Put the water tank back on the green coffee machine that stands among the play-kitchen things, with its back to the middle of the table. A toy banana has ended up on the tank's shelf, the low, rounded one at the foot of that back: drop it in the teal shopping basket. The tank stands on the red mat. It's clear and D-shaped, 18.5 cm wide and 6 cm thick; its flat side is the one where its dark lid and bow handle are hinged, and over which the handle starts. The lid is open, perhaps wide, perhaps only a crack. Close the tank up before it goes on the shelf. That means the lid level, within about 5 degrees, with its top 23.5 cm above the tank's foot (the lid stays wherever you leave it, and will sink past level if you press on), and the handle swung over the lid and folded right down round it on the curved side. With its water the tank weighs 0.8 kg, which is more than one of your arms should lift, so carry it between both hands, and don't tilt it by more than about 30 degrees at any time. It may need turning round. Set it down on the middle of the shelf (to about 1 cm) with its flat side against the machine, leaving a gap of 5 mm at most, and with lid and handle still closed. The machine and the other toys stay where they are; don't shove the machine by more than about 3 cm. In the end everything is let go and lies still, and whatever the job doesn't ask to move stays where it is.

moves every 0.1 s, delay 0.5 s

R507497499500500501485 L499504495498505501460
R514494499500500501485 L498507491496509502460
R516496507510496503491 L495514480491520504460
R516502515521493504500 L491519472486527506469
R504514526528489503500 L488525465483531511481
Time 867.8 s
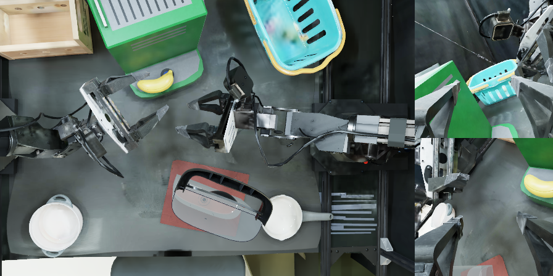C597 R505670261409540511535562570065 L496654272588477541547538420064

R492522531532487501500 L487529459482533515500
R484531534532484500500 L488533454484533521500
R480534534531481501500 L489535453486532524500
R478527532526481503500 L503531459492527522500
R480522529522482504500 L517524466497522519500
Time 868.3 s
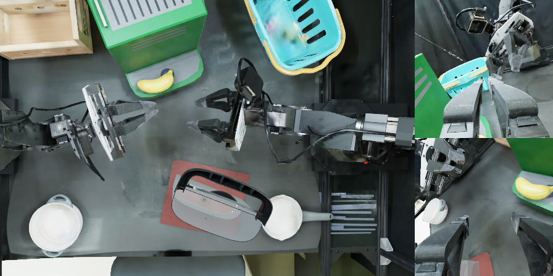C597 R510672265407536512529548583051 L493662261599490514516525404000

R485513519515487504500 L522512480501513510500
R489505512509492504500 L520504491502506503500
R492498505504496503500 L513498497
R494495503502498502500 L509494499
R495493503 L506494500
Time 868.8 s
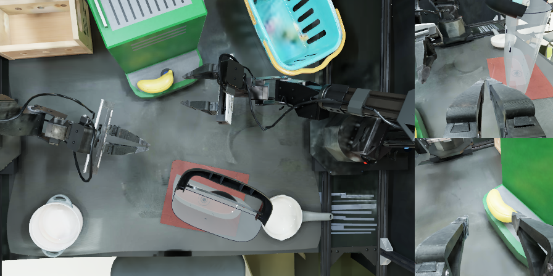C597 R505687278406534504508511599051 L490677243594520471470500404000

R496493503 L506493501
R496493503 L506493501
R496494503 L505494501
R497494502 L504495501
R498496502 L502497500
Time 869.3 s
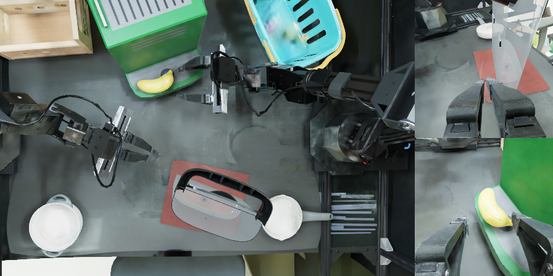C597 R503691282406533498498502600051 L494681239589527463462499407000

R499497500 L502498500
R500498501
R500498501
R499497500
hold
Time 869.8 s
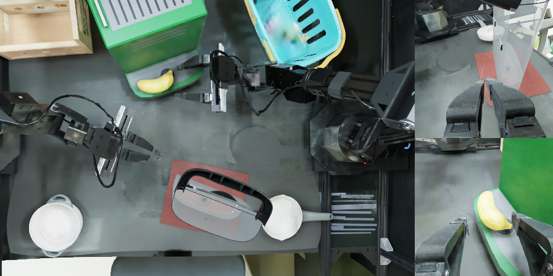C597 R502690282405532498498501600051 L496679239590526464463499407000

hold
hold
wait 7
R497505500500500499500
R492508500500500498500
R487517500500500495500
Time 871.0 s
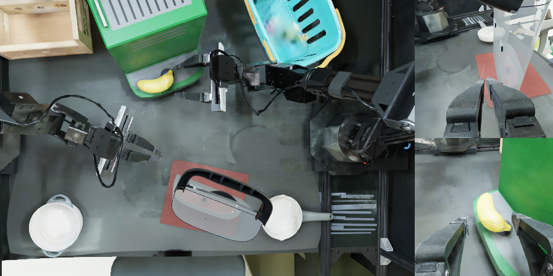C597 R502690282405531498498501600051 L496679239590525464463499407000

R483526498500499492500
R482528495500499491500
R483528495500499492500
R488523495499499494500
R492518497499499495500
R495513496499499497500
R498509496
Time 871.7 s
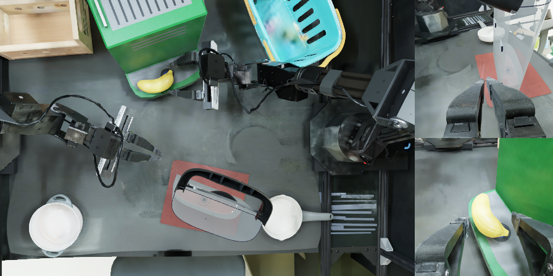C597 R496694284407537499499499600051 L496679239590525464463499407000

R499507496499499498467
R500507496499499498467
R500507497500499499479
R500507495500499499485
R502500493500499499486
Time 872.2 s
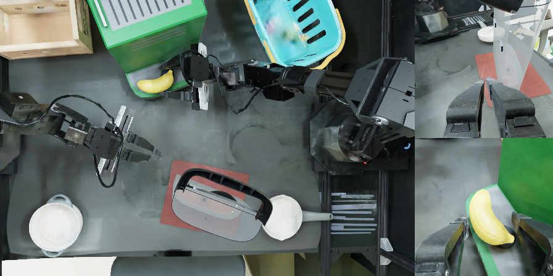C597 R493699284409541499499500600051 L496679239590525464463499407000

R505494490500499498487
R510482485500499499487
R514470482
R514469486
R512473489
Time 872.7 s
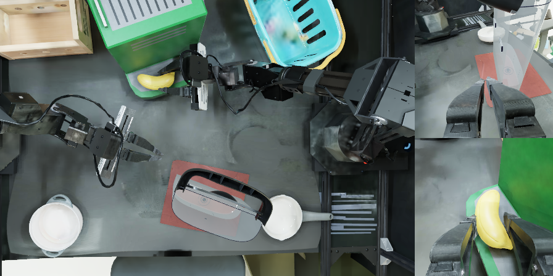C597 R492699284409541499499501600031 L496679239590525464463499407000

R509485493
R506493496
R504498498
R504499499
R504499499
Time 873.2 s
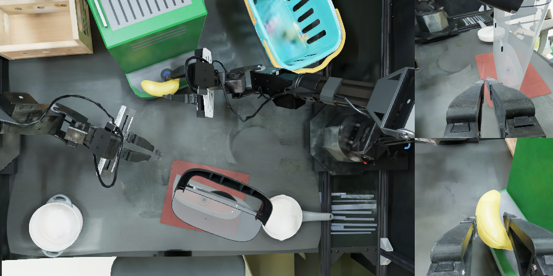C597 R495691279409542498498500600030 L496679239590525464463499407000

R504498499
R502498499
hold
hold
hold
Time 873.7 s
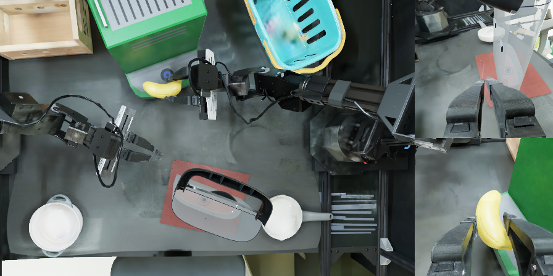C597 R497689277409542498498500600030 L496679239590525464463499407000

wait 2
R507495504500501500490
R514489507500502501490
R530475517502505504490
R544465528503508506490
R553457534504511508490
R557456535505512509490
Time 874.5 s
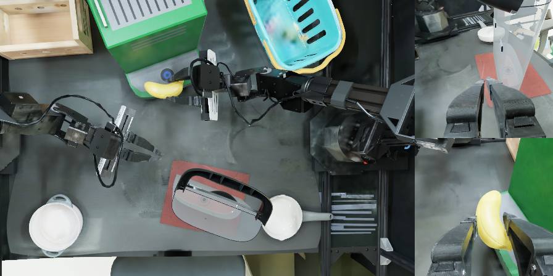C597 R497688277409542498498501600030 L496679239590525464463499407000

R560461535507514508490
R563465535507515508490
R567482538505519504490
R569497539503521501490
R568517539499523497490
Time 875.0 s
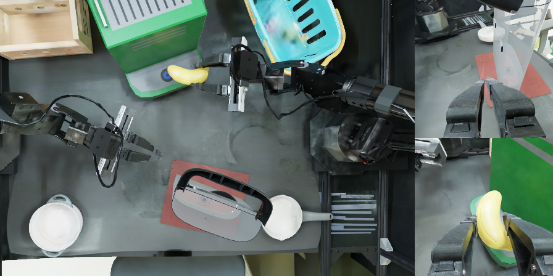C597 R513674285406534508507497600030 L496679239590525464463499407000

R568530539495523495490
R566538537490523494490
R565540536488524495490
R553535529489520496490
R542530522490516497490
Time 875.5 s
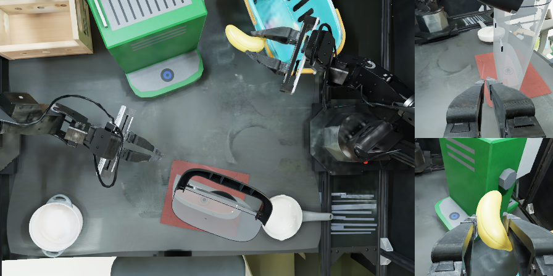C597 R542662300409524535534490594030 L496679239590525464463499407000

R523521512492509498490
R510514506495504499490
R503510503496501499537
R502509502497500499537
R501508502497500499527
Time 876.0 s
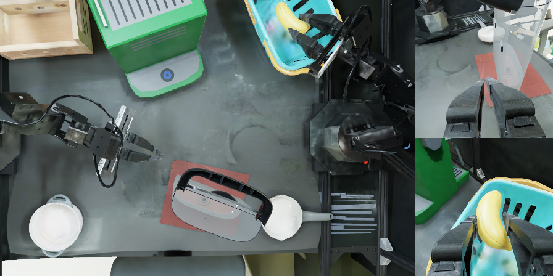C597 R570674315429534561564497577030 L496679239590525464463499407000

R502507503497501499507
R502505502
R501502502
R500500502
hold
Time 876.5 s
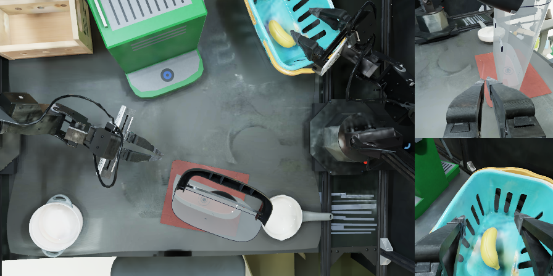C597 R572677316430536562566499575064 L496679239590525464463499407000

hold
R500498501
R500498501
R500498501
R500498501
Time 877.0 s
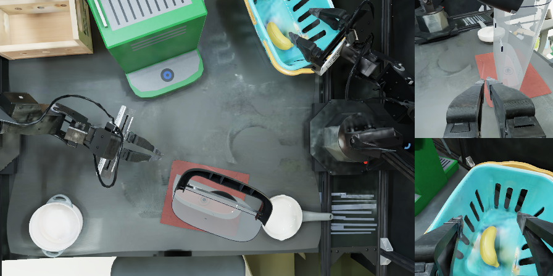C597 R573678316431538561567501575064 L496679239590525464463499407000

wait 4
R494494495502500504500
R489489491503500508500
R475477476506497515500
R464470462508494521500
R459464451509489523500
R460461447509486524500
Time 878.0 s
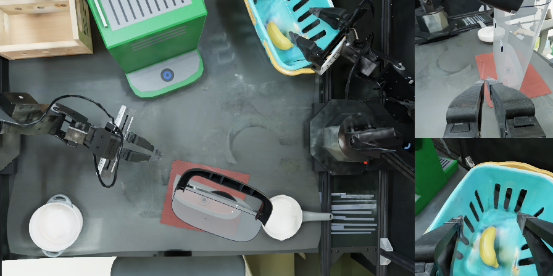C597 R573677316431537562567501574064 L496679239590525464463499407000

R466462443509484522500
R470463440509483521500
R476465438508482519500
R481467437508482518500
R488471437507483516500
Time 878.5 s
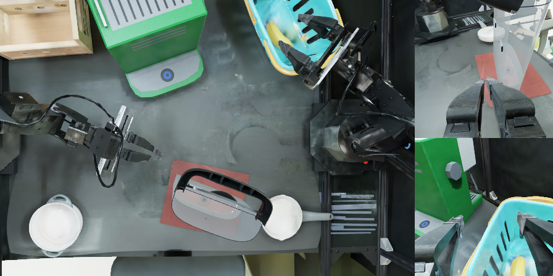C597 R558660303418505557557507582064 L496679239590525464463499407000

R492473438506483515500
R497478440504484513500
R501480441504485512500
R505484442503486511500
R508486444502486510500
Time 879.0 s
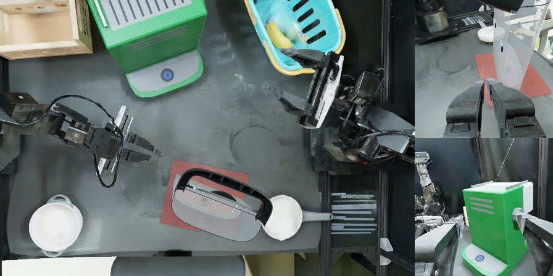C597 R546641277410470532531506595064 L496679239590525464463499407000

R510490447501487507500
R511493449501487505500
R512495449501488504500
R513496450501489503500
R515499450502489501500
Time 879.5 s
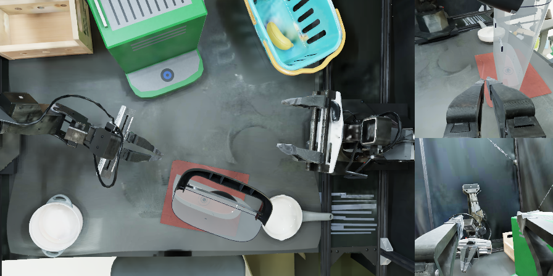C597 R546629251414449509508505600064 L496679239590525464463499407000

R517502451502490499500
R517508450503491496500
R519512449504492494500
R520521447507494490500
R520527445509496487500
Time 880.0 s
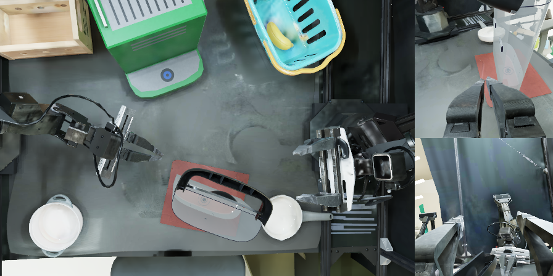C597 R551626230418443494490504599064 L496679239590525464463499407000

R517543447511502481500
R512556452512509476500
R500569469509518473500
R490574484506524473500
R482574502500529475500
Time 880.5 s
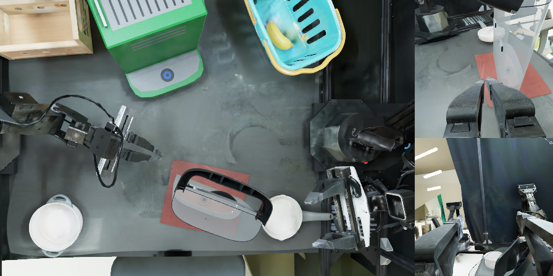C597 R559631208413453483480501598064 L496679239590525464463499407000

R478571512496531477500
R480556517495527483500
R484544516495521488500
R491527511496513494500
R494517507498508496500
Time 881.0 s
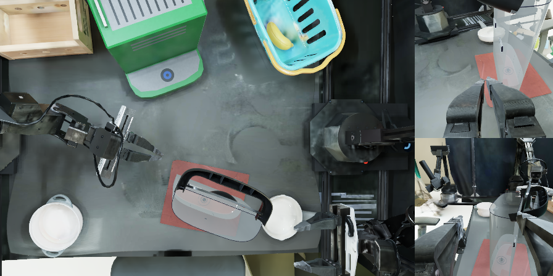C597 R557660195401491506506496600064 L496679239590525464463499407000

R497507503499503498500
R499502501
hold
hold
hold
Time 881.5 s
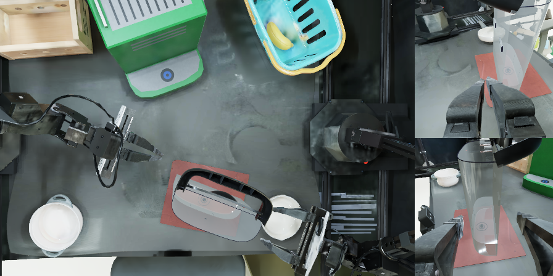C597 R551678202407510536536500593064 L496679239590525464463499407000

hold
R493502500 L504499498
R485504502 L508499495
R477503506 L516498490
R472502508 L521499486
R472501507 L525498486
R473501506 L527499487
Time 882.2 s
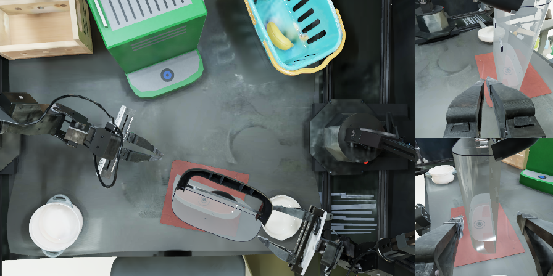C597 R550679202408511537537500593064 L496679239590525464463499407000

R483500502 L527498489
R492500501 L527497490
R498499499 L523488492
R500500498 L520480494
R500499498501499500460 L513469497
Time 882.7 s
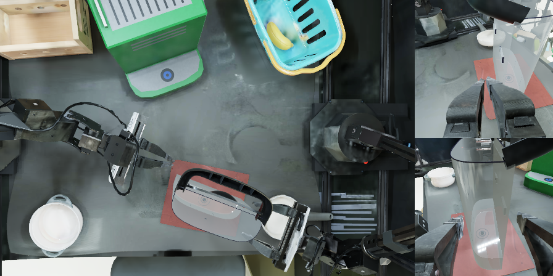C597 R539680205408511537537501593064 L504679234590526464463499407000

R500499498501500500460 L508460499
R500500500501500500460 L506451498502501497500
R500500500501500500460 L505448498503501497500
R500500501500500500460 L502452491506502496500
L500449483508503494500
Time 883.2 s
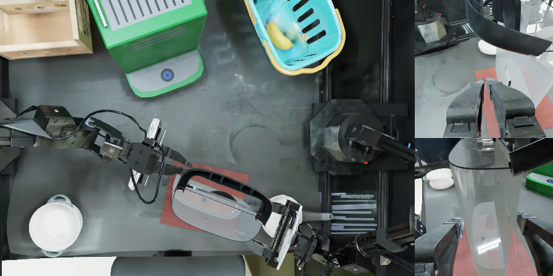C597 R537680205408511537537501593054 L513675232589527464463498407000

L495457471511504493500
L492466464513505492500
L492477463513505492500
L493483463511505493500
L495490465507505495500
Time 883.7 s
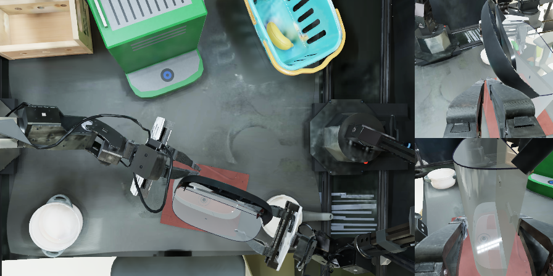C597 R537680205408511536537500593054 L515661231589528465463501407000

L497494468504504497500
L499496478502502498500
L501498486
L501501488
L501503488
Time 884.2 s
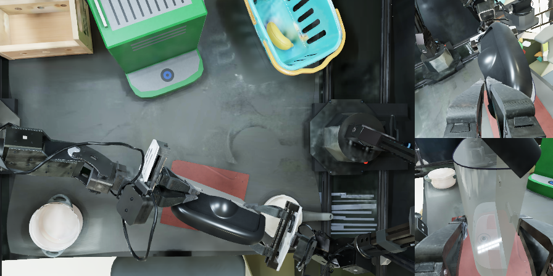C597 R537680205408511536537500593054 L512652218590527465458524412000

L500504487
L499506489
L498507489
L497509489
L497512491
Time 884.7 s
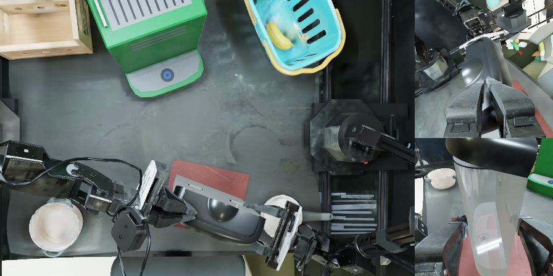C597 R537680205408511536537500593054 L512652212590526464458527413000

L497514492
L497513495
L498511496
L497505497
L497498497
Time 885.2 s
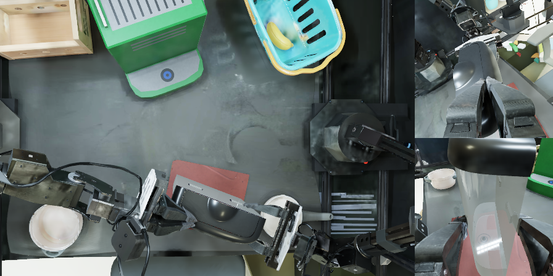C597 R537680205407511536537500593054 L512654208590525464458526413000

L490491500
L483482502
L470483512498500499540
L459491519495499498540
L459509525491499498540
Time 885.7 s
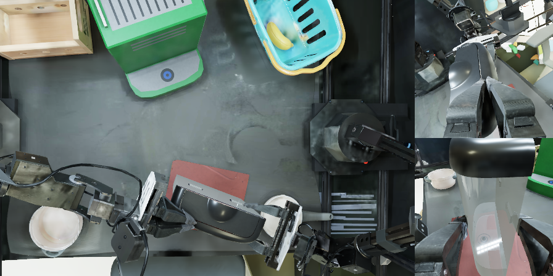C597 R537680205407511536537500593054 L511654208590524464458526413000

L465523531488498498535
L485538527487497498522
L501548518486497498509
L509552512488498499500
L510548510489498500500
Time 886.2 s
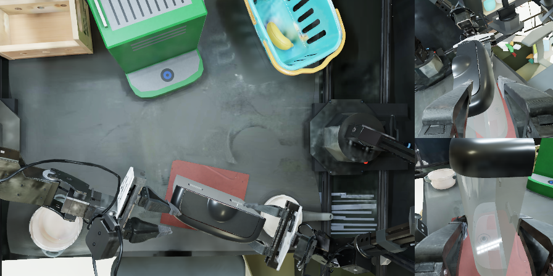C597 R537680205407511536537500593054 L501651211590523463458522412037

L506534508493498500500
L502522506495499501500
L500512504
L499508504
L498506503
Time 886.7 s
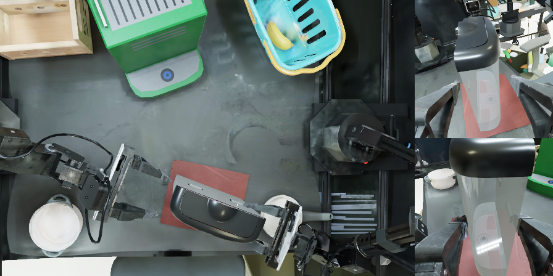C597 R537680205407511536537500593054 L498669220592513462461504408064

L498505501
L497506502
L498505501
L498504501
L499502502
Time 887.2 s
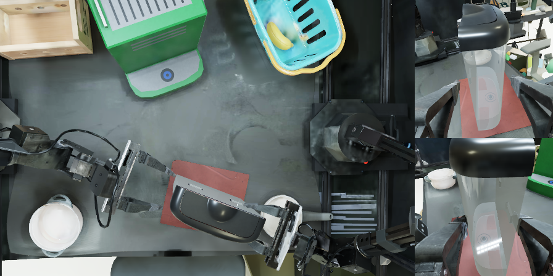C597 R537680205407511536537500593054 L499673221592511462462500408064

L499502501
hold
hold
hold
hold
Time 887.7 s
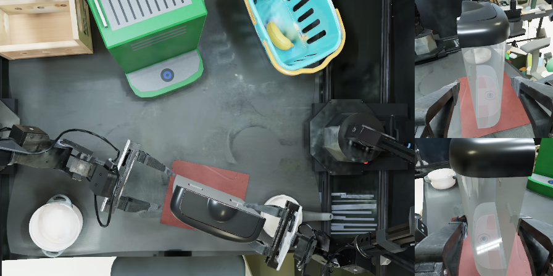C597 R537680205407511536537500593054 L499674221592512462462500408064

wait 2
L505500498
L510500497
L519498493500501499500
L526495489500502498500
L525495488
L521494485500503499500
L514494487
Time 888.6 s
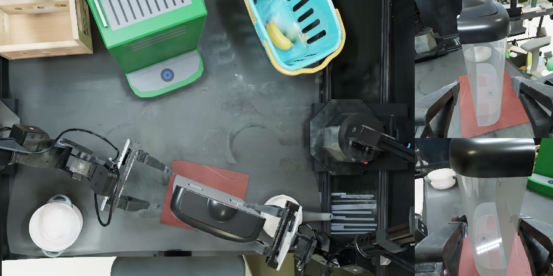C597 R537680205407511536537500593054 L499676221592513462462500408064

L508493492
L504493494
L503493495
L503493495500501498460
L502494497500500498460
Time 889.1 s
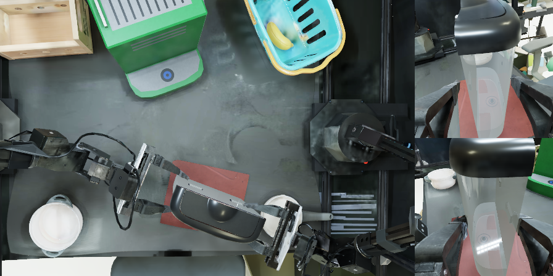C597 R537680205407511536537500593054 L507676218591513461461499408064

L502496499500500499460
L502497499500500499460
L502496499499500499460
L502496499
L502496499
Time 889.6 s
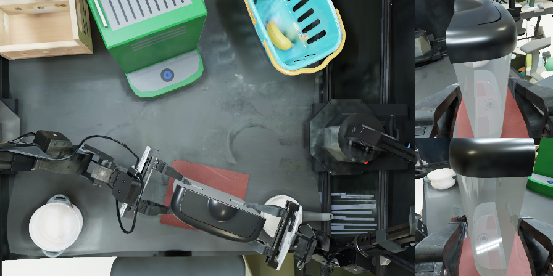C597 R537680205408511537537500593054 L508676217591513460460500409054

L501497499
L501497499
L501497499
L501497499
L501497499
L501497499
L501497499
L501497499
R499496499 L501492499
R499491500 L501488499
R497482510501497500490 L497479506501497499490
R493474519502494501490 L493469512501494499490
R489470534503489501490 L487466522502488498490
R485472544504485502490 L482466527503485498490
R484475548503484502490 L482470530503484498490
R484479547503485502490 L483474530502485498490
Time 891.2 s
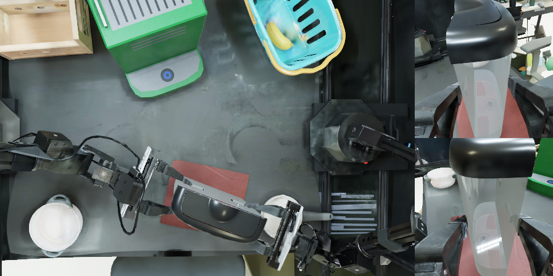C597 R538678205407512536536499593054 L509674217591514461460501408054

R486484541503487502490 L486479527502487498490
R487488536503489501490 L488484524503489498490
R488492529503491501490 L490487520503490498490
R489494526502492501490 L491490518502491498490
R490495524501493501490 L493491517502492497490
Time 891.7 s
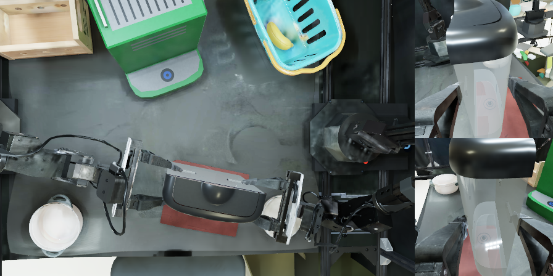C597 R535669221402511519518495598054 L504664226596515479478504403054

R490495523502494501490 L493492517502493497490
R490496522502494501490 L493494516503494498490
R490496521502494501490 L494494516503494498490
R491497521502494501490 L494494515503494498490
R491497520502494501490 L494494515503494498490
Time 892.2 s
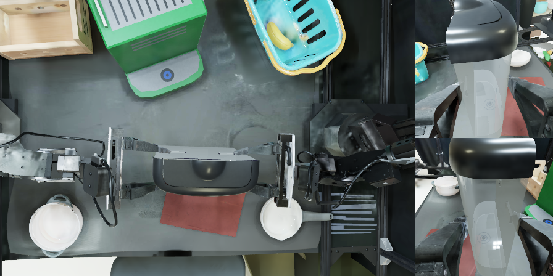C597 R531666236401510502501492600053 L499661236599516496495508400054

R490497521502494501490 L493494515503493498490
R488497523502493501490 L492495517503493498490
R487497526501492500490 L491495519503492497490
R486497529502492500490 L491495521503491498490
R485496534502490501490 L490494525504489498490
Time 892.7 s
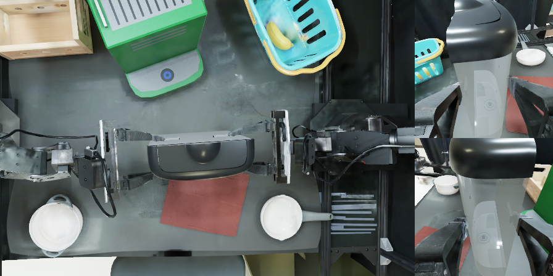C597 R529666244401510494493489599053 L498660242599516505503510401054

R483497539502488501490 L489494528504488498490
R481496548502486501490 L488495534505486498490
R479496553503484501490 L488495538506484498490
R478495555502488501490 L485495543505488498490
R478496553501493501490 L483495547504493498490
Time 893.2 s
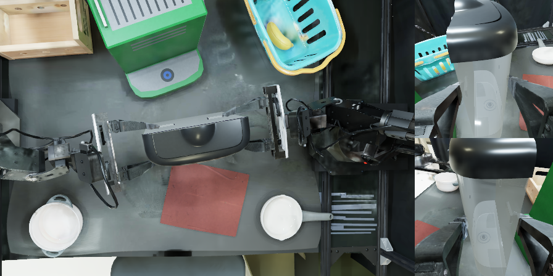C597 R526666256402511481480486597053 L495661249597515518516514402054

R480497544 L483496542503497499490
R483497534 L485496534503499499490
R487496522 L489495522
R490496514 L492495514
R492496508 L494496508
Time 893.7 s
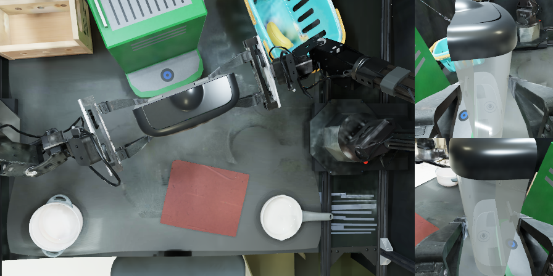C597 R520666278407512464462482591053 L491661265592513536533517407054

R493497504 L495496505
R494497503 L496495504
R494496503 L496496504
R494496503 L496495503
R495496503 L497496503
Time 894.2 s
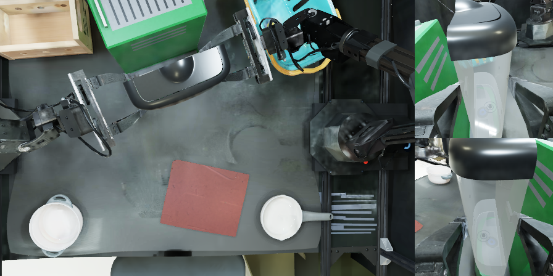C597 R517666286408512464462481590053 L488661273592513537534518408054

R496497502 L498496502
R497498501 L499497501
R498498500 L499498501
R498498500
hold
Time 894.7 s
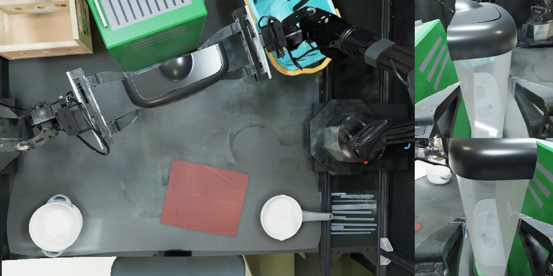C597 R517666287408512463462481590053 L487660274592512537534518408054

hold
R498499503499500499490 L499501504
R497499506500500498490 L498501506501499498490
R496500510 L497504509
R496501511501499498490 L497505511502499498490
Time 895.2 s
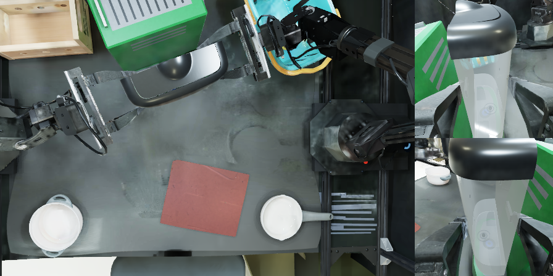C597 R516665287408511463462481590053 L487660274592512537534518408054

R497505513 L497509512
R497507512 L497511512
R498509508 L499513508
R499511505 L500514506
R500508503 L500513504502500503490
R500504503 L500510503502500503490
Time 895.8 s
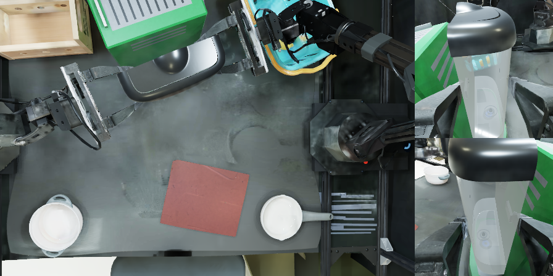C597 R515665290408513463461482590053 L486659277592508537535518408054

R501502502503501500514 L500508503503499503514
R501501502503501500513 L500508503503499503512
R502501500502501500511 L501508500502499503511
R503500499502501500506 L501512497499500504500
R509501502502501500505 L496510493498500503500
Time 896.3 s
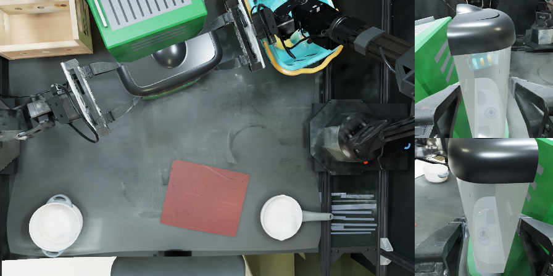C597 R514668292408513462460485590053 L485662279593507537536515408054

R514500505 L490510490498501503500
R519501507 L485510488499501503500
R522500508 L483511488499501503500
R529501506501503499460 L483511486499501503500
R534501503501504499460 L482509483498501504500
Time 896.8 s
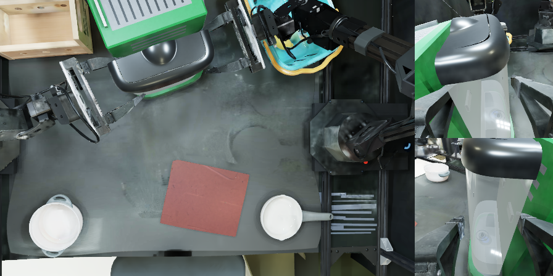C597 R514668291409514461460484590062 L485661280592506539537519409065

R533498487497512502460 L482504475498501504500
R528494472494519506468 L482499468498501503500
R518492458493524509480 L485501467498502503500
R510493450494525510500 L487503473497502503500
R500504451493521506500 L492508486498501504500
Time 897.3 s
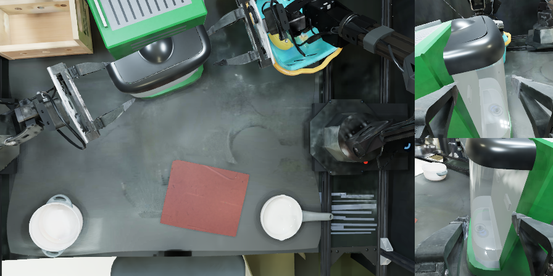C597 R522668295407513465464485592032 L479660276592505539538519409065

R494516456493516500500 L495511494498500504500
R487533472493517493500 L497513498499500504500
R481543483493518488500 L498513497500501504500
R478552491493521484500 L499513497500501504500
R476554495493522482500 L499513497500501504500
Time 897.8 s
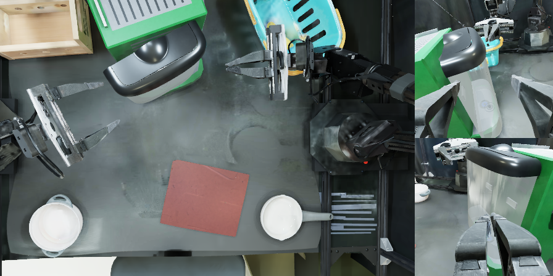C597 R527662281400497498498490599000 L473655266592504538537518409065

R473551496492523482500 L500512497500501504500
R472549496491525482500 L500507498
R473543501494518486500 L500505499
R474538505497510490500 L500502499
R481523516500506495500
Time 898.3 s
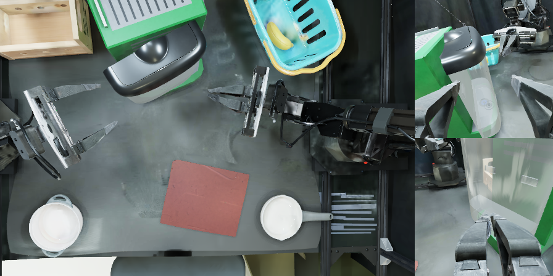C597 R517678274404512527527499596000 L472656266592505539537518409065

R487510519502503498500
R492502520503501499500
R493500519503499499500
R494500518503498499500
R494500517503498499500
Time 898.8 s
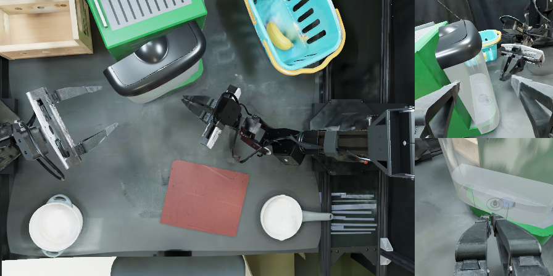C597 R505695275418532547551503586000 L472658265592508538536519409065

R496498516503499499500
R499497516
R510490500
R520484485
R526478473
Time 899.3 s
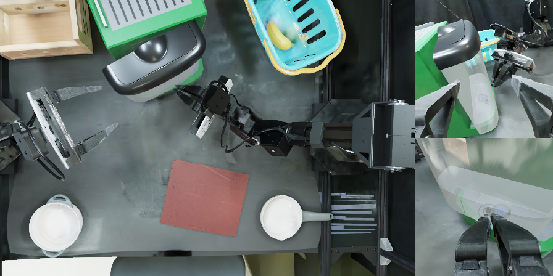C597 R502696280419532549552502585000 L472658265592508538536519409065

R526478462503497500500
R522484469503497499500
R517489480503498499500
R511494491503498499500
R507497497503498499500
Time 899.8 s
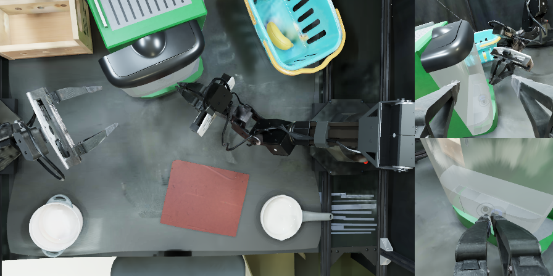C597 R505692279420532551554503584000 L472658265592508538536519409065

R505498499503497499500
R505499499503497499500
R505499499504497498500
R504499499504497498500
R502499499503498499500
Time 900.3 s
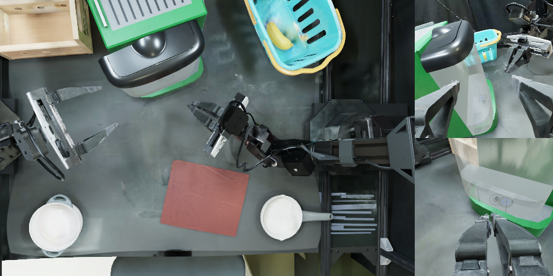C597 R509688270420532550554504584000 L472658265592508538536519409065

hold
hold
hold
hold
hold
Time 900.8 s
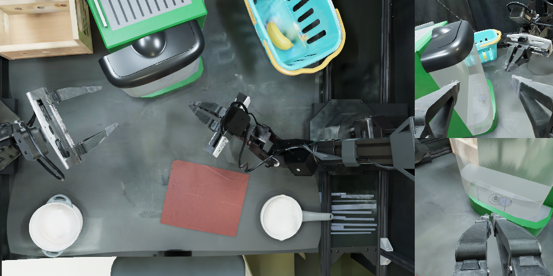C597 R510687269419531550553501585000 L472658265592508538536519409065

L498508503498500501460
L496516504497500502460
L490538511493499505460
L486554516490497507468
L483564520486496510480
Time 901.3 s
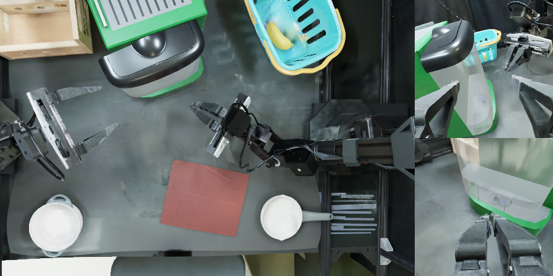C597 R511687269419531549552500585000 L472658265592508538536519409065

L482568520485495511500
L491563522486493511500
L501557522488492511500
L509539519493494509500
L515522516497496505500
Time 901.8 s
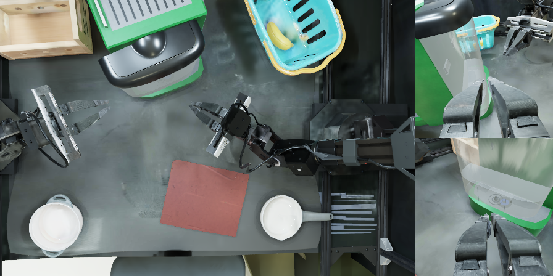C597 R511687269419531550552500585000 L470671268591517537536511407002

L516509512499497502500
L515503511
L515499510
L515498511
L514498511
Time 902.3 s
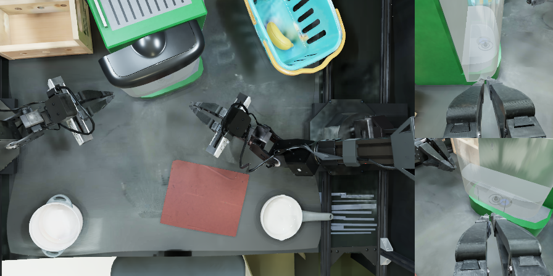C597 R511687269419531549552500585000 L469696276583538540543501410000

L515496512
L510496510
L505496508
L493493500
L482491493
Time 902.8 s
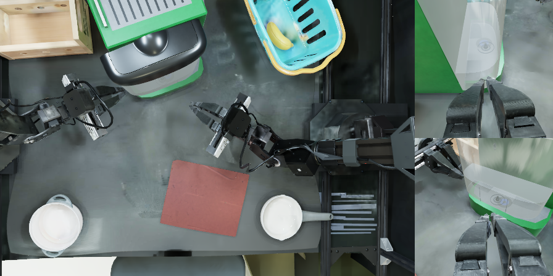C597 R511687269419531550552500585000 L475697278583540540543502410000

L478482485
L478477479
L484479481
L487486487
L491494496
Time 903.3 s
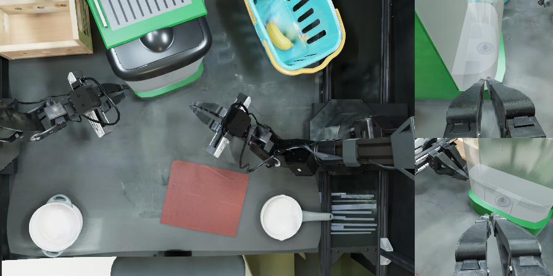C597 R511687269419531550552500585000 L476696279582539542545501411000

L494498500
L495501501
L497500501
L497500501
L497500501
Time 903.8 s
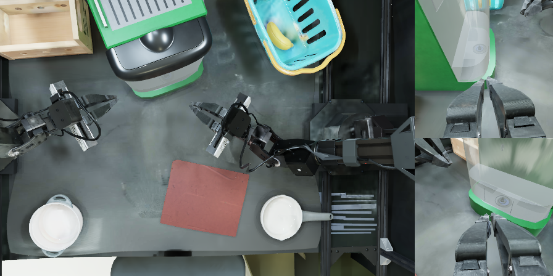C597 R511687269419531550552500585000 L470689272583538542545501410000

L498500501
hold
hold
hold
R500500500500500500540 L500500500500500500540
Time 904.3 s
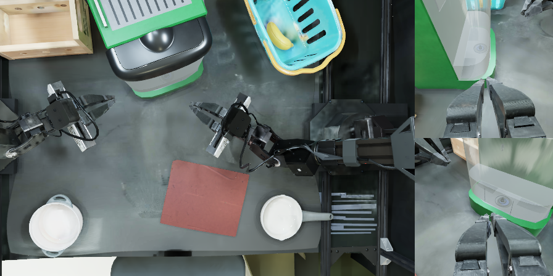C597 R511687269419531550552500585000 L470689272582538542545501411000

R500500500500500500540 L500500501500500500540
R500500501500500500540 L500500500500500500540
R500500501500500500536 L500500500500500500535
R500500501500500500522 L500500500500500500522
R500501499500500500510 L500500500500500500509
hold
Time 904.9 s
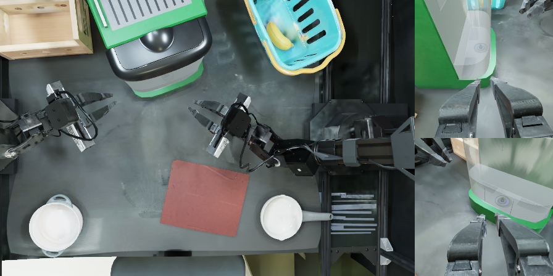C597 R511687269419531550552500585030 L469689272582538542545501411030

hold
hold
hold
hold
hold
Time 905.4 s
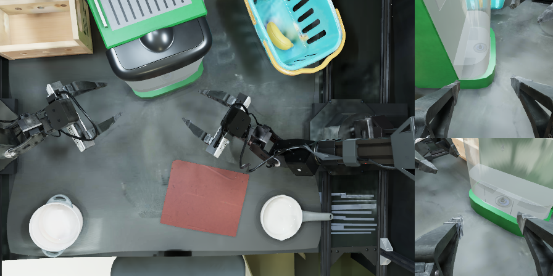C597 R511687269419531549552500585064 L469689272582538542545501411064

hold
hold
hold
hold
hold
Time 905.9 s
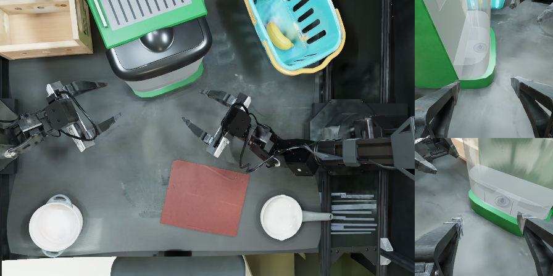C597 R511687269419531550552500585064 L469689272582538542545501411064

hold
hold
hold
hold
hold
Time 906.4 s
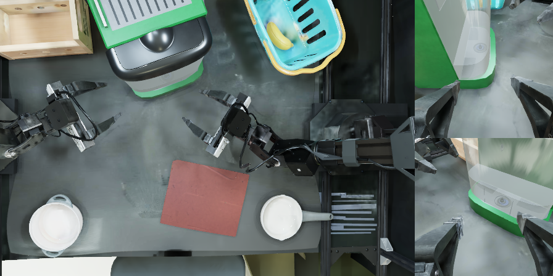C597 R511687270419531550552500585064 L469689272582538542545501411064

done
